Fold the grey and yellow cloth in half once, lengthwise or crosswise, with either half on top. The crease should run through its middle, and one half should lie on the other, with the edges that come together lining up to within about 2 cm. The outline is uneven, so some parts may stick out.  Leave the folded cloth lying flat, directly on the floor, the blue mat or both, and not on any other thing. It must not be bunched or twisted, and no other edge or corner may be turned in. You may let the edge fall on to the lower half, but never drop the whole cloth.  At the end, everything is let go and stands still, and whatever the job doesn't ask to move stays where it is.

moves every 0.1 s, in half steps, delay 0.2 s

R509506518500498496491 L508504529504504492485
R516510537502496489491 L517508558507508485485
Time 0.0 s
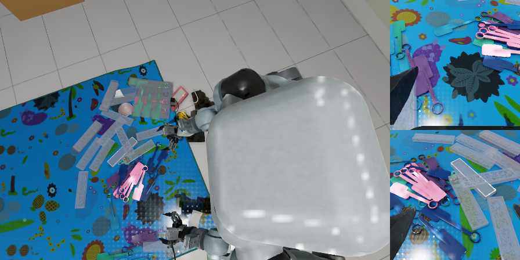C575 R453746298420558481477500597102e595672336 L458749199419558508510499600102e604674183

R520512548505494485493 L516504577510510486489
R510504528504496492500 L505498549506506493500e487504471
R511506530502496493490 L509502548507506491485e482506464
R518510536502494489490 L514506561505508485485
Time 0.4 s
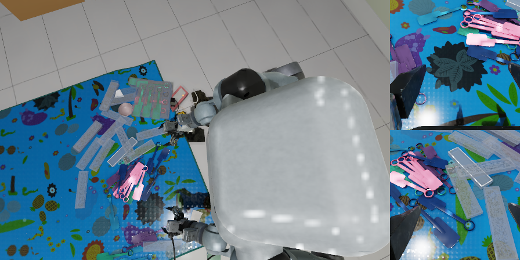C575 R456749304425563480474501597093e594669341 L461751209425564514514494599087e603675183

R519514551506494487493 L516504577509510484489
R511506530502498493500 L506498547506506493500e484512485
R511508530501498491490 L508502544505506492484e480514480
R518516536501494487491e487478541 L516508560507508485485
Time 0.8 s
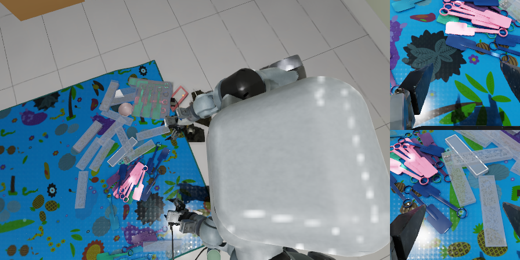C575 R459750310431569478471501596083e593666347 L464753220432570521518488598073e600677179

R519516551506494487493e483472551 L516506577511510483489
R514512533504496492500 L506500545506504493500e478518487
R515514531503496490490 L506502545505504492484e473518480
R518518538502496489490 L516512560505510485484
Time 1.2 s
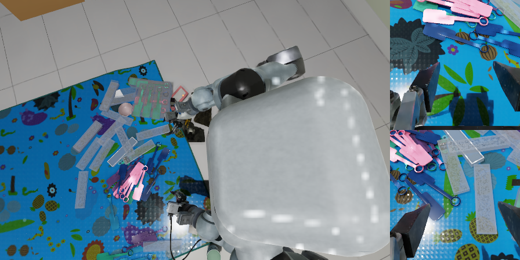C575 R461752316436573477468503595075e591663353 L467755230440575527521482596058e597681179

R519520551503496486493 L517510575509510484489
R514514531503498490500e481478537 L510508543505506492500
R510512533504496492490e477474542 L509510541504508492485
R518518536502494489491 L518514560507508485485e420528444
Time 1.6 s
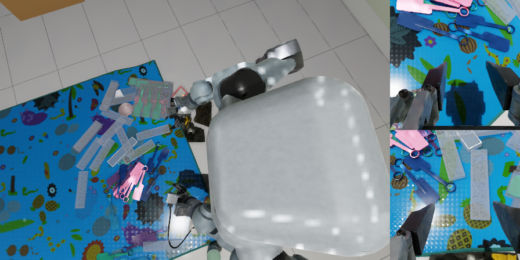C575 R465755324443578476466504594065e589659358 L470756242449579534523475594043e588686173

R520524548503494486493 L518516572507512485489e401532445
R512516534503498490500 L507510542504508492500
R512516532503498490490e473474538 L510512543505508492484
R516520537504494488490e462466548 L516516556505508485485e435524492
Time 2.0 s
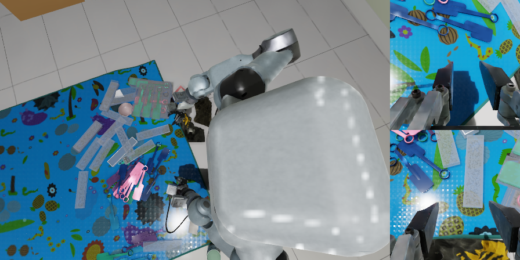C575 R467758330450583475463505593056e584655366 L473758253458581540525468591029e573691163

R518526549505492485493 L517518570506510483489e418530492
R514516531503498490500 L507512542504508492500
R510516533504498492492 L510516539504506492486
R515522535502496489492e459468539 L518518555507508485486e448520510
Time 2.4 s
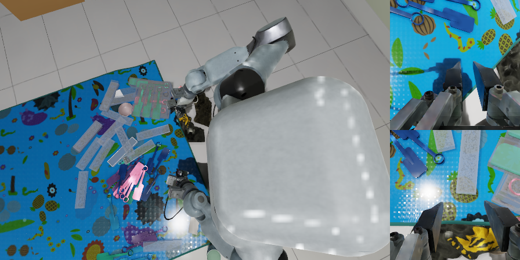C575 R470762336457587475460507591046e578650373 L476761264468583546527461588014e562696162

R515528548503494486494e445462548 L519520570508510482493e430524513
R512520532503496490500 L503514537504506492500
R515522529503498490500 L509518541504506492500
R515528531502496489500e453478530 L518522555505508485500e447516517
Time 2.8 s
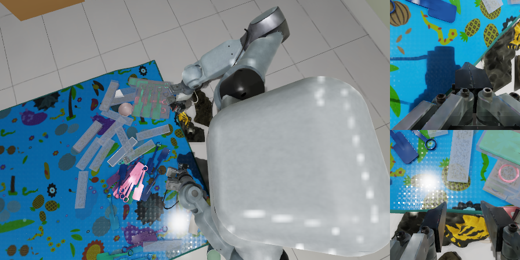C575 R472765343464590475458508590039e571646379 L479764275478583551527455585000e552699164

R513532542503494486500e439472537 L519524570508508482500e434518524
R509522531503496490500 L505518537504506492500
R510524526503496490500 L510522539505506490500
R510532528502494489500 L517526553507508485500e446510522
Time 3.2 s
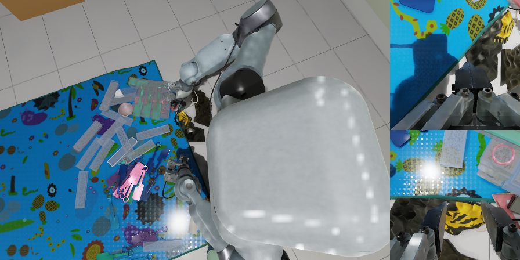C575 R474770349472593475456510589039e563642384 L482767286488582556527448581000e542702168

R508536540503494486500e435486526 L518530566506508483500e431510527
R506524528503498490500e446480522 L506522534501506491500
R504526528504496492500 L510522539505506490500
R507536525502494489500 L517528551508508486500e443502525
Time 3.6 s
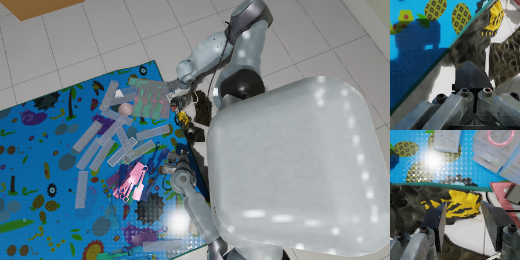C575 R476775354480595475454513588039e555641387 L485771296499580560525442578000e533704173

R504540533504494488500 L517532558507508485500e429500528
R500526523504498492500e463506505 L507528531501506491500
R500524517502498493500e468506505 L506524528502506493500
R499524515502496493500 L511522530503506490500e452494515
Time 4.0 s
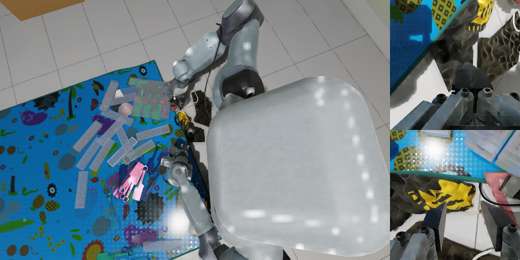C575 R477782358487596476452515586039e548643389 L488776306509577564523436573000e524705177

R499522513502498493500 L508522527503504490500e442490511
R499518509502500495500 L502520516500504496500
R499514509503500497500e479506501 L505516513500504496500
R500512506501498497500e478500504 L506512515e461490504
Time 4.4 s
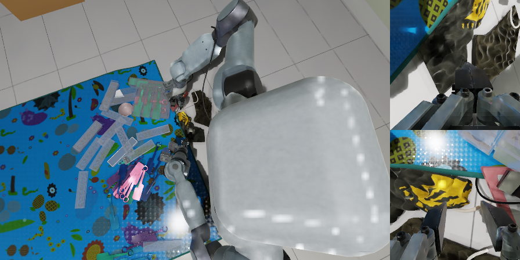C575 R477785360492597477451517586039e544645389 L490779311515574565522433571000e516704181

R499510509501498497500 L502512512501502497500e451486501
R498510507501498497500 L501512508501504497500
R498512507 L503512509
R500510506500500496500 L504508511501502497500e462488506
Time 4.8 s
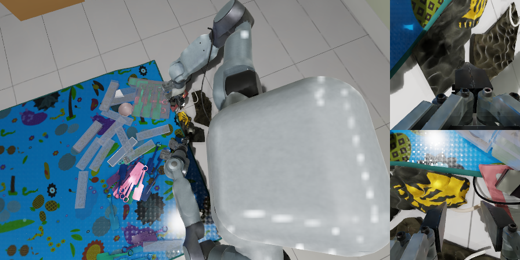C575 R477788361494597478451517585039e541647389 L491781314518573566521432570000e509702182

R502506506e484498502 L505506507e464486500
R497502503e484492504 L497506497
R500502504
hold
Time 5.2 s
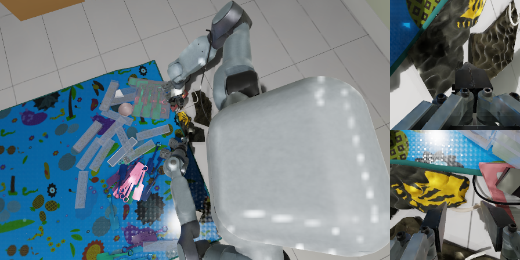C575 R477789361497597477451518585039e539648388 L491782316520572566521431569000e504701183

hold
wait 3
R499504498 L503504503
R499508496 L506510504
R498512494 L508512505e474490503
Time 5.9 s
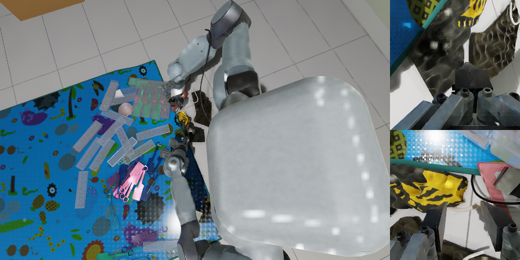C575 R477790362497597478451518585039e538648389 L491782316520572566521431569000e504701183

R500512494 L512514504e468486501
R502510493e487500500 L507512502
R502510493e485498501 L507512502
R499510496 L508512505
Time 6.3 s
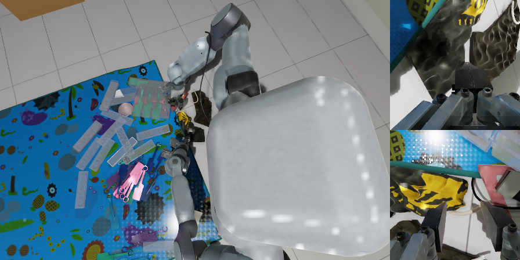C575 R477792361496597478451518585039e538650388 L493785317520572566521431569000e500699184

R498510494 L510514505499500498500e481492507
R499512492501498502500 L515512505e479490506
R500510494 L507512502
R500512496 L503512501
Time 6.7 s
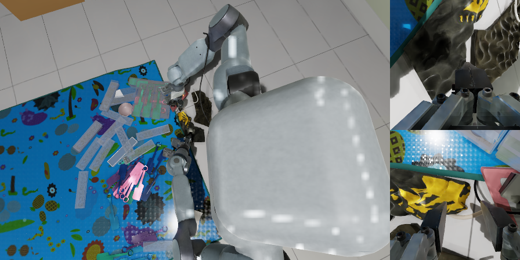C575 R476794360496597478451517585039e537651388 L495787318521572566520430569000e499699185

R499514498e487504499 L503514501
R501512497e485500501 L502514499
R501512502 L502514499e489496504
R499514503 L504514500e488494507
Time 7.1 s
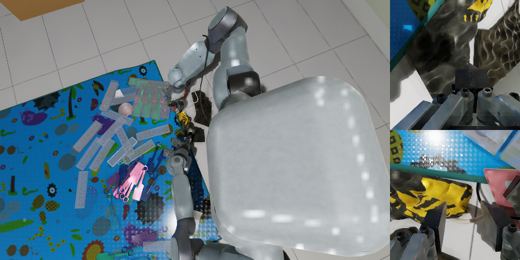C575 R477796358496597478450517585039e536653387 L495789318521572566520431569000e497698186

R500512500 L500512500
R501512497 L500512500
R501514497 L500514500
R501512497e489502500 L500514500
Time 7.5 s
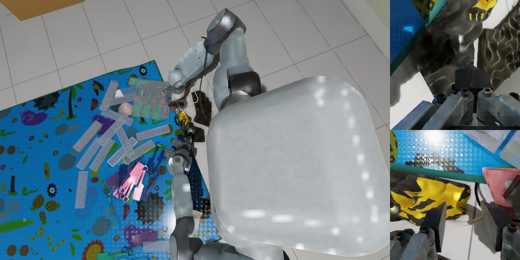C575 R476798359496598478450517585039e535654387 L495791318521572566520431569000e496698187

R502512499e485502501 L502514499
R499512503 L504514500
R501512502 L504512500
R499512498 L504514500
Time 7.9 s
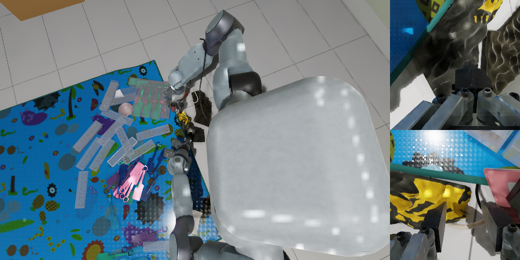C575 R476801359496598478450517585039e534655386 L495794318520572566520431569000e496698188

R502514499 L503514501
R501512497 L504514500e494498507
R502512499 L504514500e494498507
R499512498 L502514499
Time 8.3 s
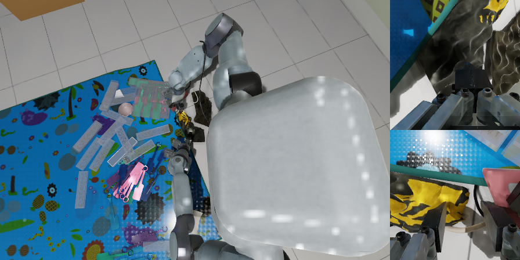C575 R476803359496598478450517585039e533657385 L495796318521572566520431569000e496698189

R499512498e487504499 L497512499
R501512497e487504499 L500514500
R501514502 L503514501
R503512501 L504514499
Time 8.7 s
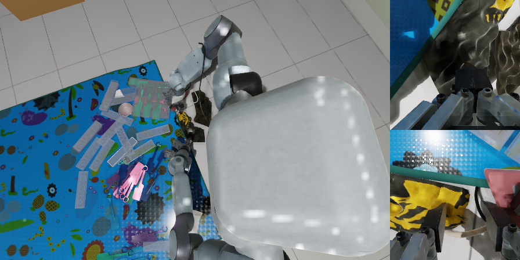C575 R476806359496597478450517585039e532659385 L495799318521572566520431569000e495698191

R500500500 L500500500
R500500500 L500500500
hold
hold
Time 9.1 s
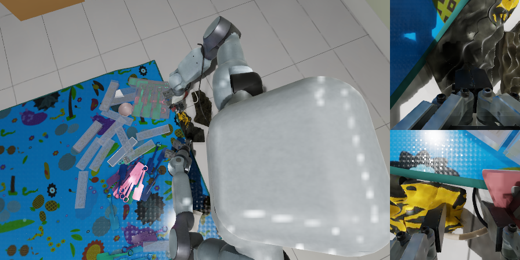C575 R476807359496597478450517585039e532660384 L495800318521572566520431569000e495698192

R502502499500500500462 L500504500
R502504499500500500462 L500506500
R500504504500500500473 L502506499
R503504501500500500490 L504506500
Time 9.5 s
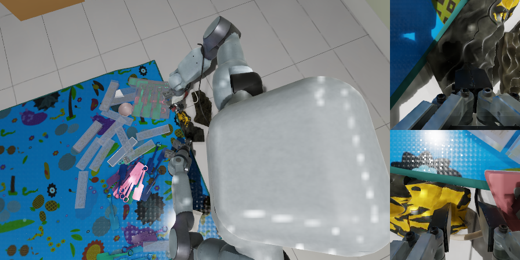C575 R476806359496597478450517585019e532660384 L494800318520572566520431569000e495698192

R504502500502500499492 L504504500
R504502499502500499492 L504502500
R504502499500500500492 L504502500
R504502500 L504500500
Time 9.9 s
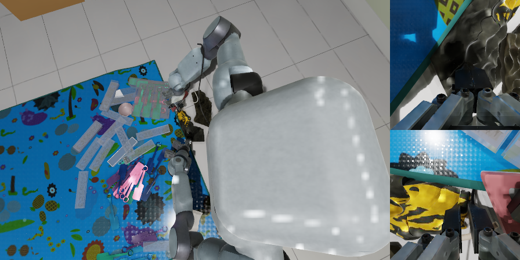C575 R475806359495597478450517585009e531660384 L494801318520572566520431569000e495698192

R504502500 L504500500
R504502500
R504502499
R504502500
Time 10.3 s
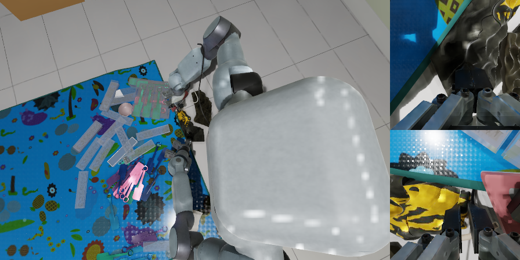C575 R475806359495597478450517585009e531660384 L495801318521572566520431569000e495698192

R504502500
R504502499
R504502499 L501506502
R504502500 L501512502
R504502500 L500512500
R504502500 L499512498
R504502500 L499514498
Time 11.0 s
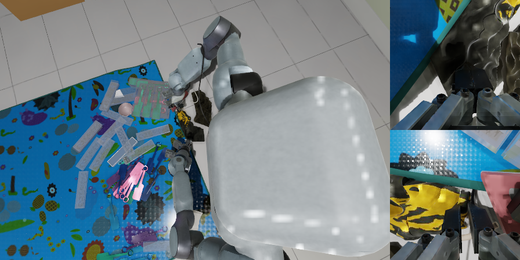C575 R475806359495597478450517585009e531660384 L495802318521572566520431569000e496699193

R504502500 L499514498
R500500500 L500500500
L500500500
hold
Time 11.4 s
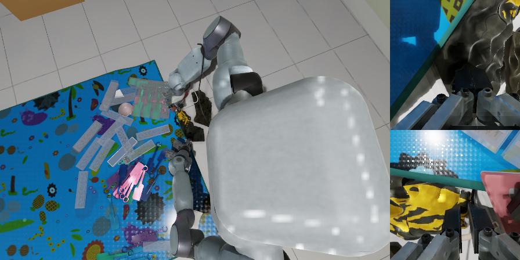C575 R475806359495597478450517585009e531660384 L495804319521572566520430569000e496699194

hold
R502470499
R503440497 L497504499
R502424493 L497504499
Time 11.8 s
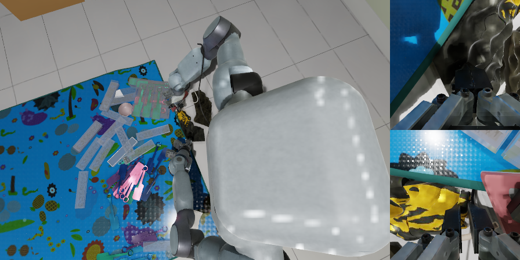C575 R476806359495597478450517585009e532658385 L496803319521572566521431569000e496699194

R500450489 L499504496
R505454479501498502492 L499504496
R512444470503500503492
R516430462
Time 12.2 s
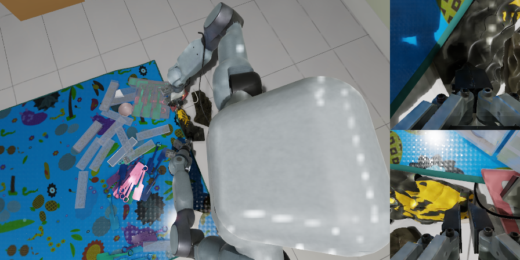C575 R476794359495598479450516585009e532648389 L495803319521572566520430569000e496699194

R514452467
R516458462501498502492
R521454452504500505492
R527446439504498505492
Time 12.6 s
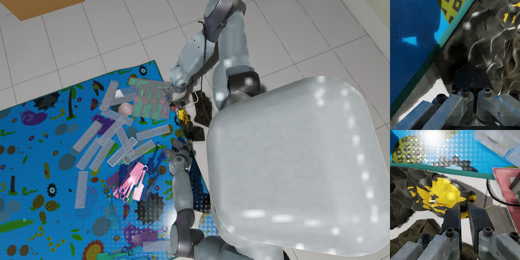C575 R479784354494598481450514586009e531636392 L495804319521572566520430569000e496699194

R522462449
R523472447501496502492
R528474443505498502492
R539472426503500503492
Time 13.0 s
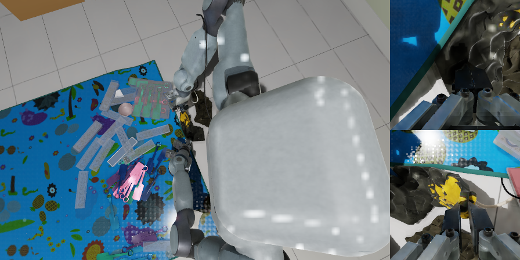C575 R483776347492598485450509586009e529628393 L495804319521572566520431569000e496699194

R532478441
R532490441503496501492
R534498441506494504492
R545500420503492503492
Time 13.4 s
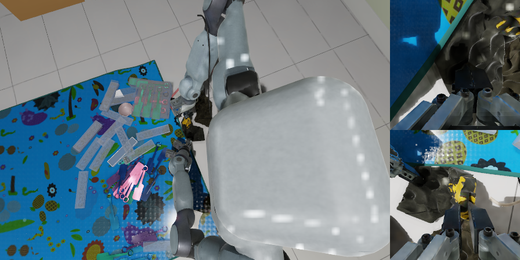C575 R488772337489599489449504586009e529628393 L495804319521572566520431569000e496699194

R532500443503494501492
R529510445504494500492 L489482487
R531522446509492501492e517574483 L478466474
R541526427506492500492e514588476 L464454471
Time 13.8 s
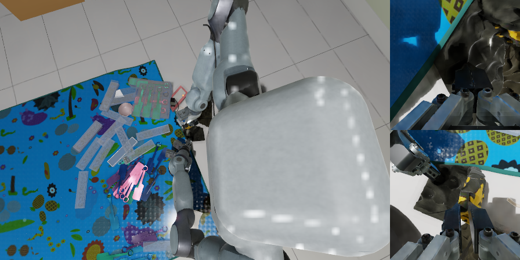C575 R494773326487599493445499584009e534637391 L495804318521572566520431569000e496699194

R525518452504494500492 L471458489
R524526455506496498492 L467456486
R521536458512494498492 L460456472
R526544450511494496492e451580465 L446456462
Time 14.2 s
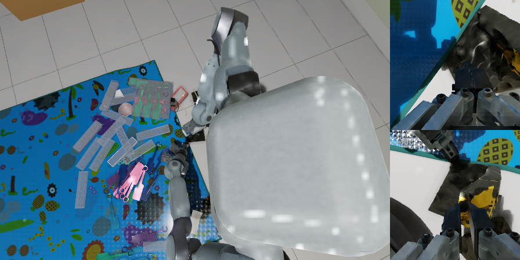C575 R500778316487599498442494581009e536652387 L491798312521573565520431570000e493696186

R516532469509494497492e444552476 L460462478e468472471
R509528478508494497492 L471468485e468472478
R506528483508498497492 L473472484
R507528485506500498492 L472476482
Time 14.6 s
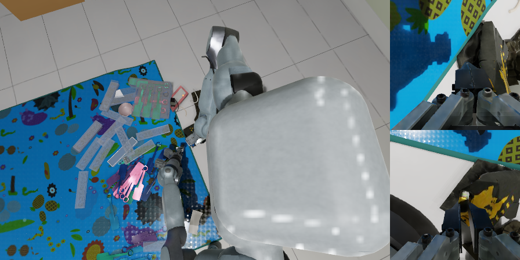C575 R504785309489599505439490578009e531665381 L483793304521573565520431570000e489692179

R504522488504498499492 L477478489
R505518492504498499492e469518486 L482478496
R504514492e464514488 L482480498e476478494
R504514492504500499492 L485480499e473476495
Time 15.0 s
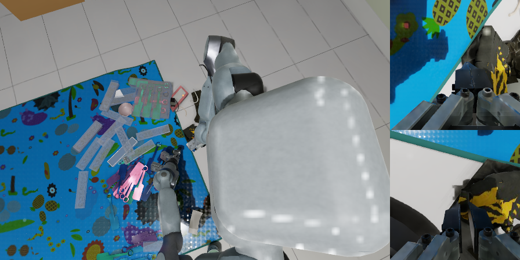C575 R506789306490599509438487577009e528671377 L479791300521573565520432570000e486688175

R506514493 L486484497
R506514493e471510489 L489484498
R507514495503500497492e462508490 L489484498
R506510498 L490486502
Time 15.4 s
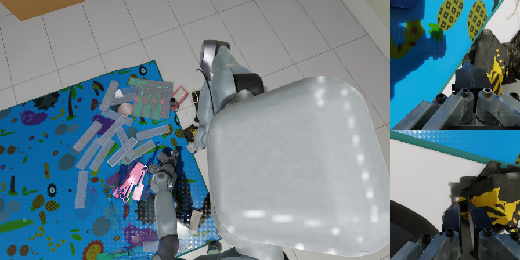C575 R506791304491599510438486577009e524674375 L477789298521573565520432570000e483685174

R504506500 L494488507e484488502
R503504503e489498500 L497488510e484488504
R503504503e489498500 L497490510
R503502503 L498488511
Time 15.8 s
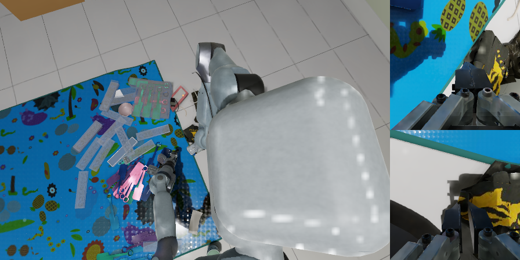C575 R506793303491599511438486577009e520675374 L476789296521573565520432570000e482684173

R503502503 L499488513
R503502503 L499490509
R503502503 L500494504
R503502503 L499498503
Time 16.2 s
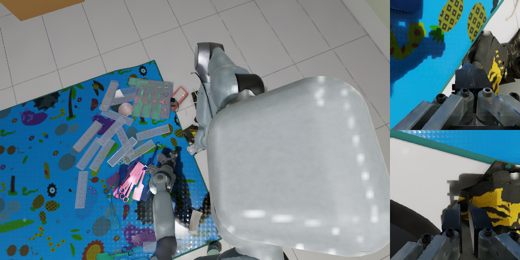C575 R507793303492599511438486577009e518675374 L476788297521573566520431570000e481683174

R503502503
R503502501
R501502502
R501502504
R501502504
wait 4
R503502501500500500517 L497488486
R504502499500500500517 L494478472
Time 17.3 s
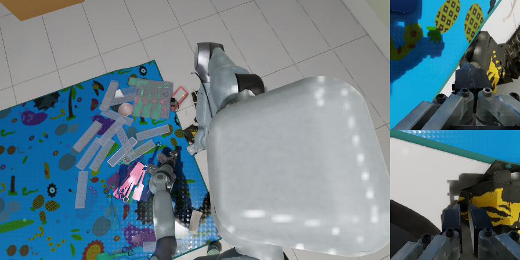C575 R507793303492599512438486577009e518675374 L476787298521572566520431569000e481683173

R503486497500500500519 L493472462
R500470494500500500509e465484504 L495470463
R492446495498500501515e455470512 L496472467e488468468
R476430498499498503511 L495474470e483466472
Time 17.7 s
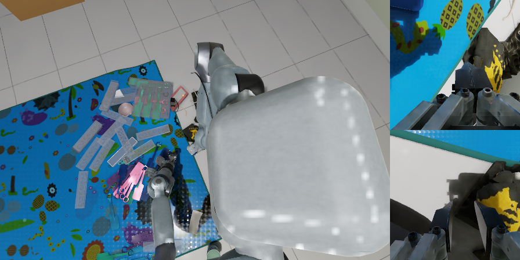C575 R507792304492599512438486577027e518674374 L475783292521572566520431569000e480680168

R482440496498498501508 L496482478
R481442501496498501517 L498484477
R473440512498500501516e470450522 L501482478
R471444513498500501511e465450519 L498482477
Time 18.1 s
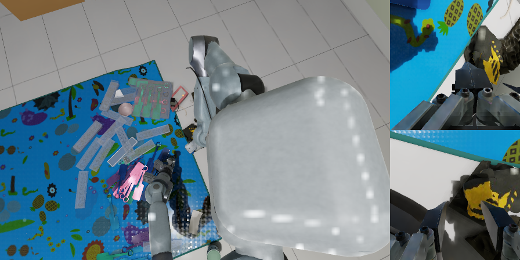C575 R505781305492599512438486577042e512668377 L473779287520572566520431569000e478675163

R475460503 L501488485e486476490
R488470507498500501516 L500490487e483476494
R490474508498500501515 L499492485
R486478507498500501511e477468506 L500490489
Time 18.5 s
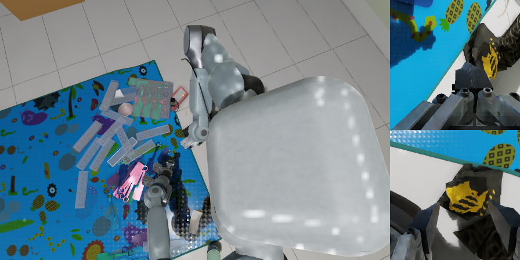C575 R500772308492599512438485577057e508659381 L473776283521572566520431569000e478672160

R486480503e469472503 L500494489
R489482504 L501494491
R493486505 L501494491e489482498
R494486502 L501494491e485480499
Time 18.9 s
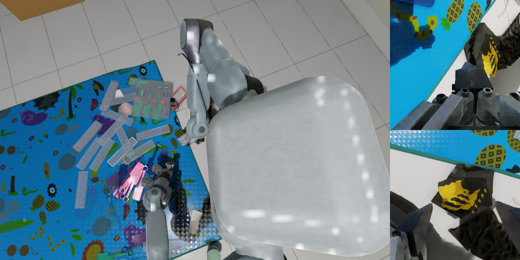C575 R498768311492599512438485577070e505654383 L473775282520572566520431569000e477669158

R494486502e481480501 L499496492
R494486500e477478500 L502496495
R496490500 L503498497
R499494496
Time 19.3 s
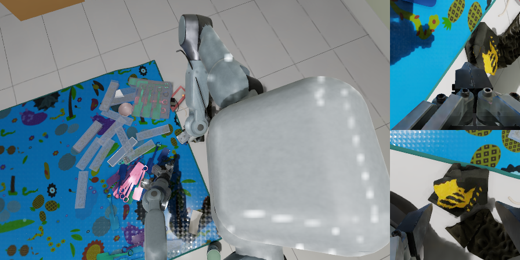C575 R497766312492599512438486577070e504650384 L473774280521572566520431569000e475667158

R502498495
R502498495
R502498495
R500498496
R500498496
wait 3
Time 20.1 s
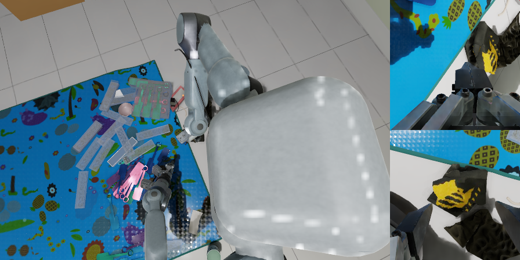C575 R496766312492599511438486577070e503649384 L473774280521572566520431569000e475666158

hold
R502504499500500500460
R504510499500500500460
R509516501502500499460
R510518503502500499460e478502491
R510516503502500499471e475498490
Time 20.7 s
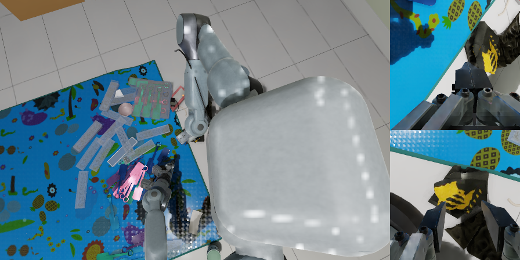C575 R496766311491599511438486577035e502650383 L473774280521572566520431569000e475666158

R506514504502498499486
R504512505
R504514505
R506516504e482500492
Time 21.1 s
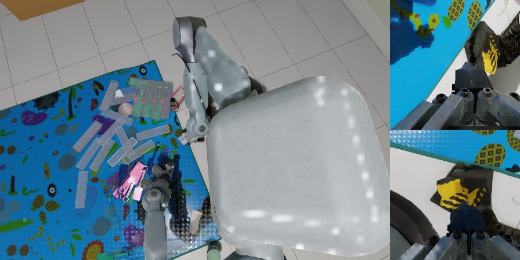C575 R498769311492599512437486577000e499651382 L473774280521572566520431569000e475666158

R510516503e478500491
R506514504
R506516504
R505516502
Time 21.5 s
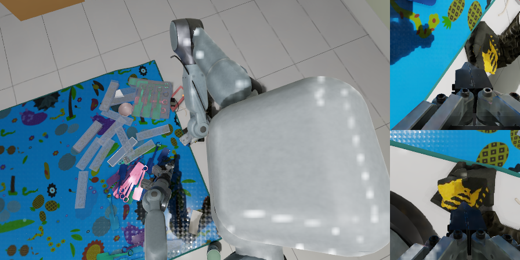C575 R499771311492599512437486577000e496651380 L473774280521572566520431569000e475666158

R508514504
R508514504e482500492
R510514503e479500490
R505514502
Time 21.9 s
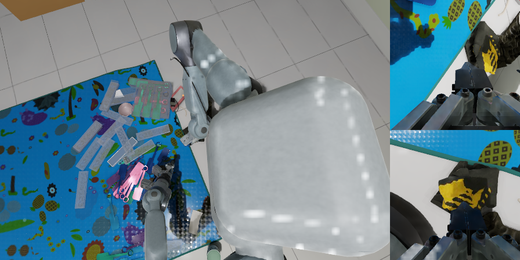C575 R500774311492599512438486577000e495653379 L473774280521572566520431569000e475666158

R506516504
R506516504
R510516505
R508514504
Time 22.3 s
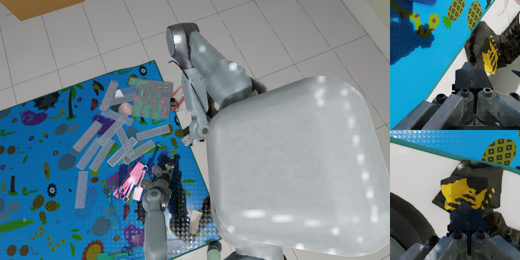C575 R501777311491599512437486577000e493654378 L473774280521572566520431569000e475666158

R507514502
R505516502e486504490
R505518502e486504490
R502516506
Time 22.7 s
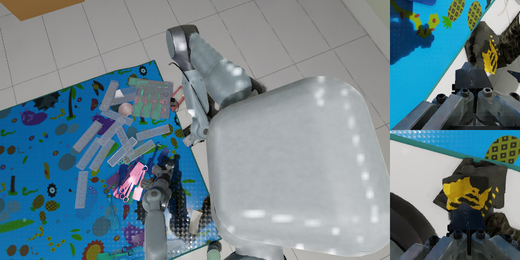C575 R502779311492599512437486577000e492655377 L473774280521572566520431569000e475666158

R502514506
R505516502
R507516502
R505518502
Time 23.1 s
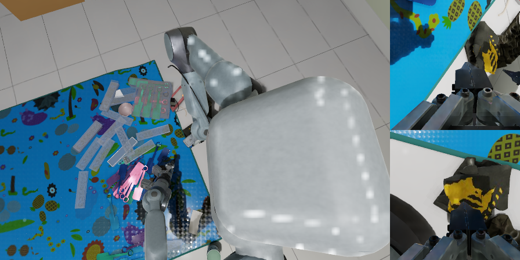C575 R503782311491599512437486577000e491656375 L473774280521572566520431569000e475666158

R506518504
R506516504
R505514502
R504516500
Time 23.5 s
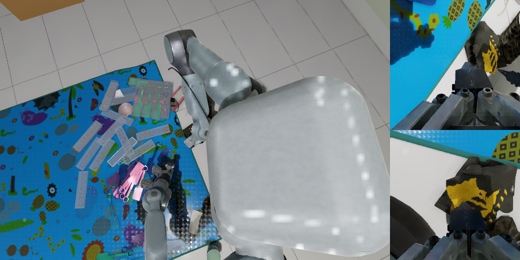C575 R503785311491599512437486577000e490658374 L473774280521572566520431569000e475666158

R504516499
R503514501
R503514501
R503516501
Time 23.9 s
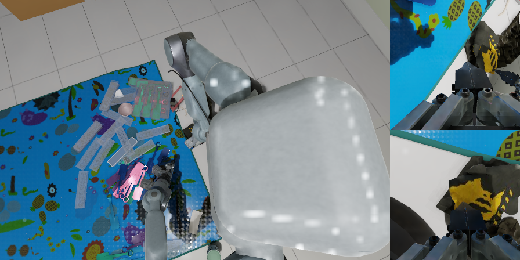C575 R504787311492599512437486577000e490660373 L473774280521572566520431569000e475666158

R502518499
R500514500
R500514500
R500514500
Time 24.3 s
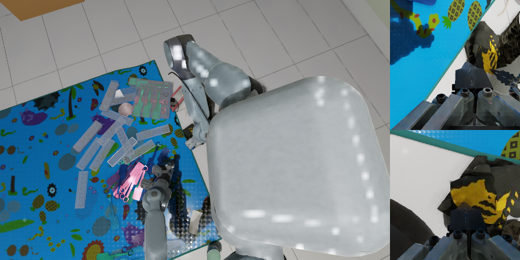C575 R505790310492599512437486577000e490662372 L473774280521572566520431569000e475666158

R500516500
R499514503
R499514503
R499514503
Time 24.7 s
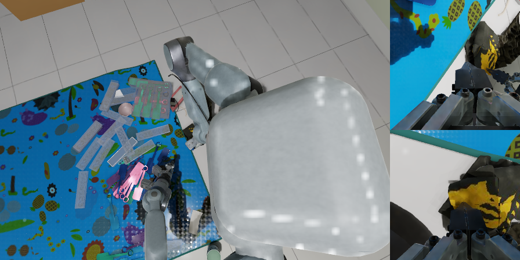C575 R505792310492599512437486577000e489663370 L473774280521572566520431569000e475666158

R498516501
R499518503
R497518503
R498516505
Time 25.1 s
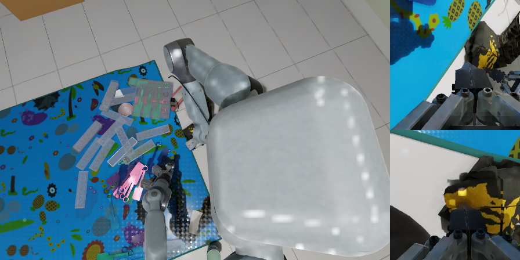C575 R505795310492599512437486577000e489665369 L473774280521572566520431569000e475666158

R498516505
R498516505
R498512505
R498508505
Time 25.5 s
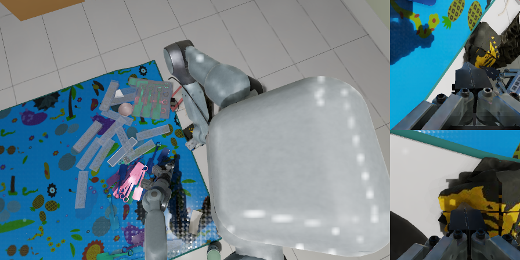C575 R505798310492599512437486577000e489666368 L473774280521572566520431569000e475666158

R499504503
Re508502505
Re508502505
R500502504
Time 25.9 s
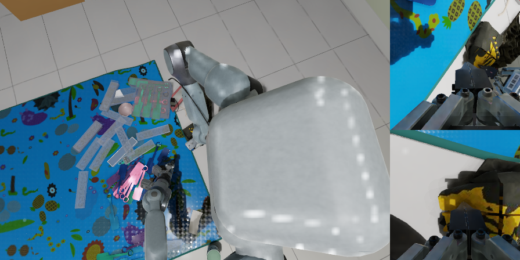C575 R504799310492599512437486577000e489666368 L473774280521572566520431569000e475666158

R500502504
hold
hold
hold
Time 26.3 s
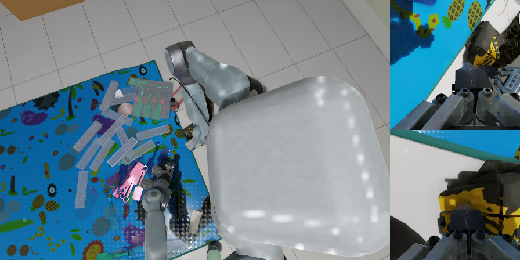C575 R504799310492599512437486577000e490667368 L473774280521572566520431569000e475666158

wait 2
R500480500
R500460500
R492428490498500501520
R486406484498500501520
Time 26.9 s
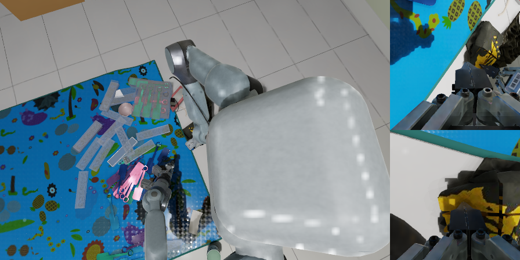C575 R505797311492599513437485577000e490665370 L473774280521572566520431569000e475666158

R474394486496500501540
R468394493496500500530e518436542
R465402504498500501540
R462410507498500501531
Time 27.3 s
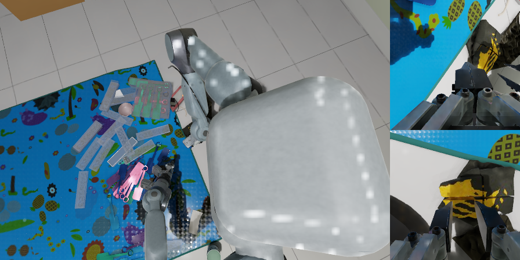C575 R501780311492599513437485577033e492656376 L473774280521572566520431569000e475666158

R477446502498500501520
R487478494497500503507
R502496493
R503498497
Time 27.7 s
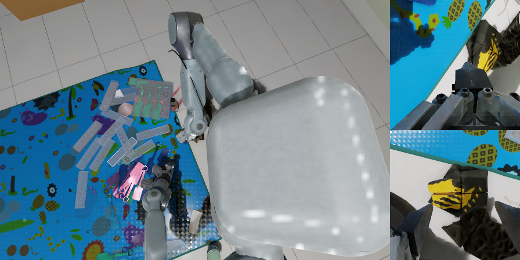C575 R496766313492599512438485577069e496646382 L473774280521572566520431569000e475666158

R503498497
R503498497
hold
hold
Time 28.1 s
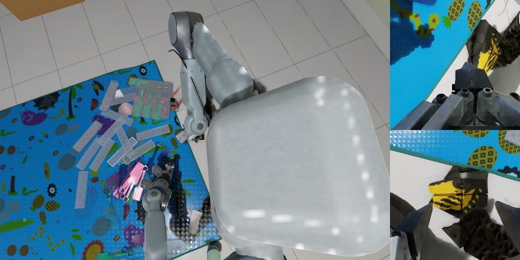C575 R496766313491599512437485577070e496646382 L473774280521572566520431569000e475666158

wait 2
R506528511500500500532
R512556521500500500532
R513546523502502499523
R511546524502502499506
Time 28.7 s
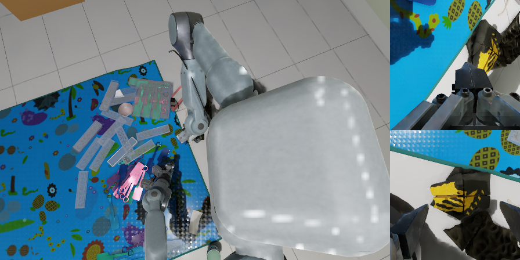C575 R496769313491599510437486577087e496646382 L473774280521572566520431569000e475666158

R508554523e488514490
R512546526e485512488
R506538521
R499538513
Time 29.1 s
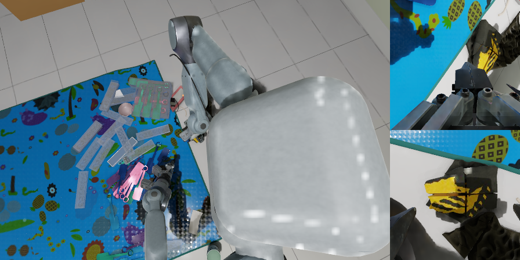C575 R499778317492599511438487577101e495649381 L473774280521572566520431569000e475666158

R503538514
R504522511
R503518509
R503518508
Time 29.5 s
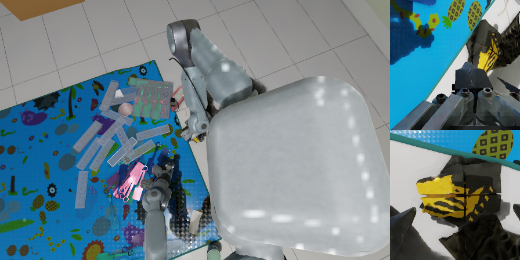C575 R500785319491599511438486577101e493651379 L473774280521572566520431569000e475666158

R503520508
R503518508
R501516508
R503516508
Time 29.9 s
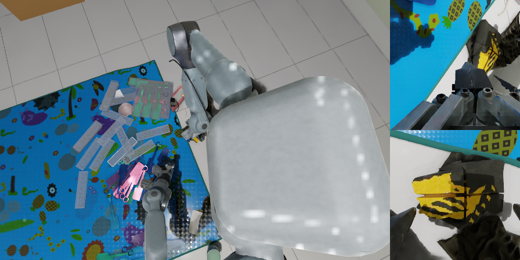C575 R500788320491599511438486577101e493653378 L473774280521572566520431569000e475666158

R502516506
R501512504
R500506504
hold
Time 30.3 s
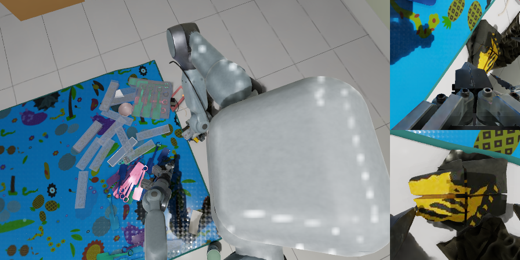C575 R501790321491599511438486577101e493654378 L473774280521572566520431569000e475666158

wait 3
R501506502502498499500
R499512503
R500514504
R500510504
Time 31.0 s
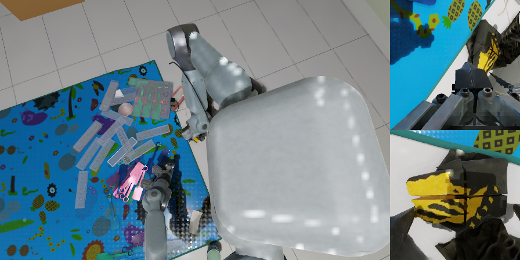C575 R500792321491599511438486577101e493655377 L473774280521572566520431569000e475666158

R499510503
R500512500
R500512500
R498514501
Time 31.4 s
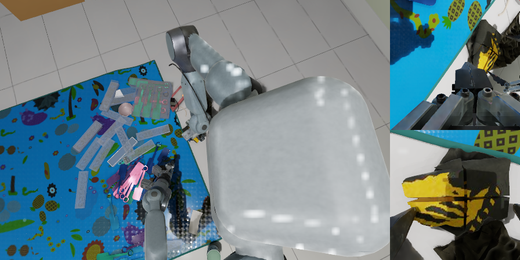C575 R500794322492599512437486577101e492656376 L473774280521572566520431569000e475666158

R498514501
R498512501
R498512501
R496514501
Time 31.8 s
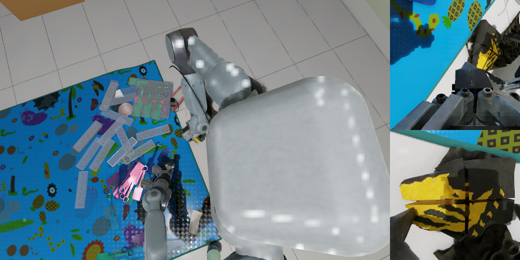C575 R501797322492599512437486577101e492658375 L473774280521572566520431569000e475666158

R496514501
R496514500
R496514500
R496514500
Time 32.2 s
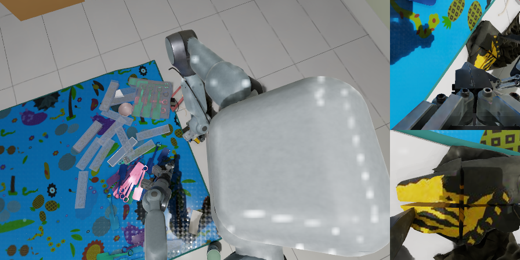C575 R501799322492599512437486577101e491659374 L473774280521572566520431569000e475666158

R496508500
R497502497
R497500497
R497500497
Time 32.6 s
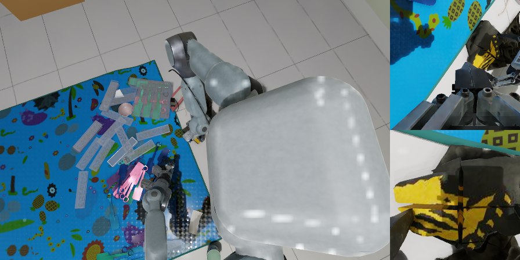C575 R501801322492599512437485576102e491661373 L473774280521572566520431569000e475666158

R497500497
R497500497
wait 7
R500504500
R500508500
R500510500
R499510498
R500500500
R500500500
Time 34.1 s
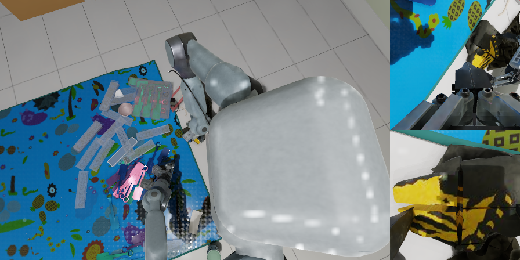C575 R501802322492599512437485577102e491661373 L473774280521572566520431569000e475666158

R500498500
R500496500
hold
hold
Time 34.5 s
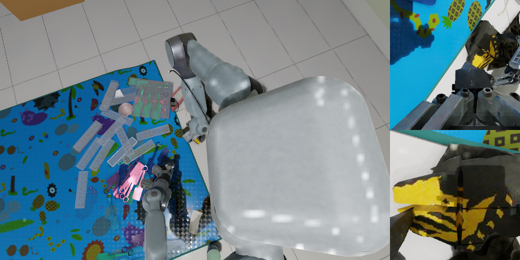C575 R501802322492599512437485577102e491661373 L473774280521572566520431569000e475666158

hold
R501480502
R501460502
R496428495
R497406486
R494390472
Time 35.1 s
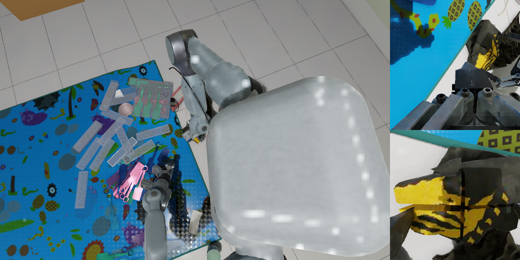C575 R500799322491599512438485577102e492659374 L473774280521572566520431569000e475666158

R491386465
R484386457
R482386458
R487430471
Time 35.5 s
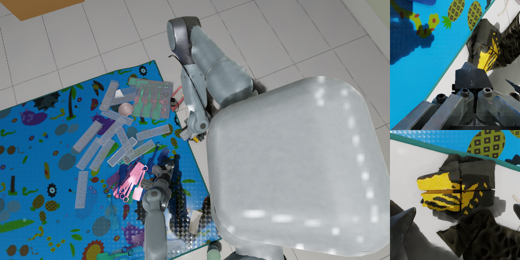C575 R499776318492599513438485577102e494648380 L473774280521572566520431569000e475666158

R494474485
R503496501
R503496503
R503498501
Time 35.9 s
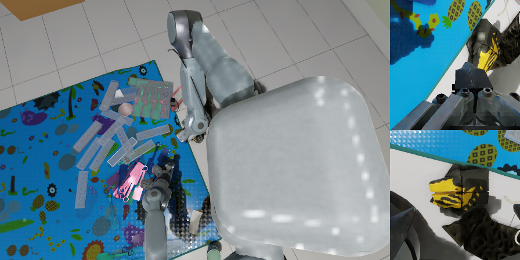C575 R496765314491599512438486577102e495644382 L473774280521572566520431569000e475666158

hold
hold
hold
hold
hold
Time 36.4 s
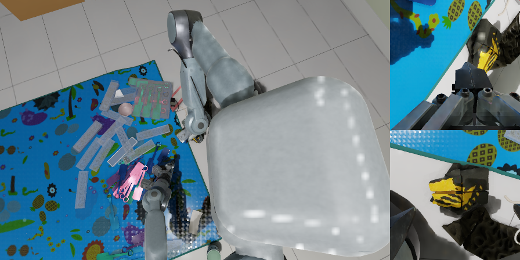C575 R496765314492599512438485577102e495644382 L473774280521572566520431569000e475666158

hold
hold
hold
hold
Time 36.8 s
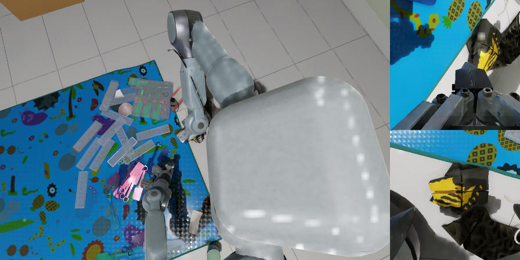C575 R497765314492599512437485577102e495644382 L473774280521572566520431569000e475666158

hold
hold
hold
hold
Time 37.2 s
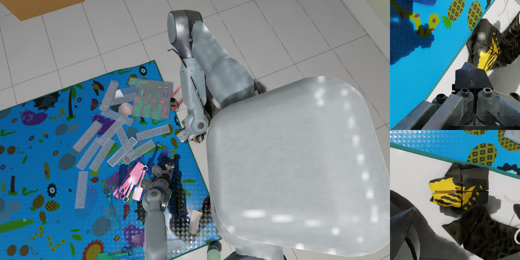C575 R497765314492599512437485577102e495644382 L473774280521572566520431569000e475666158

done
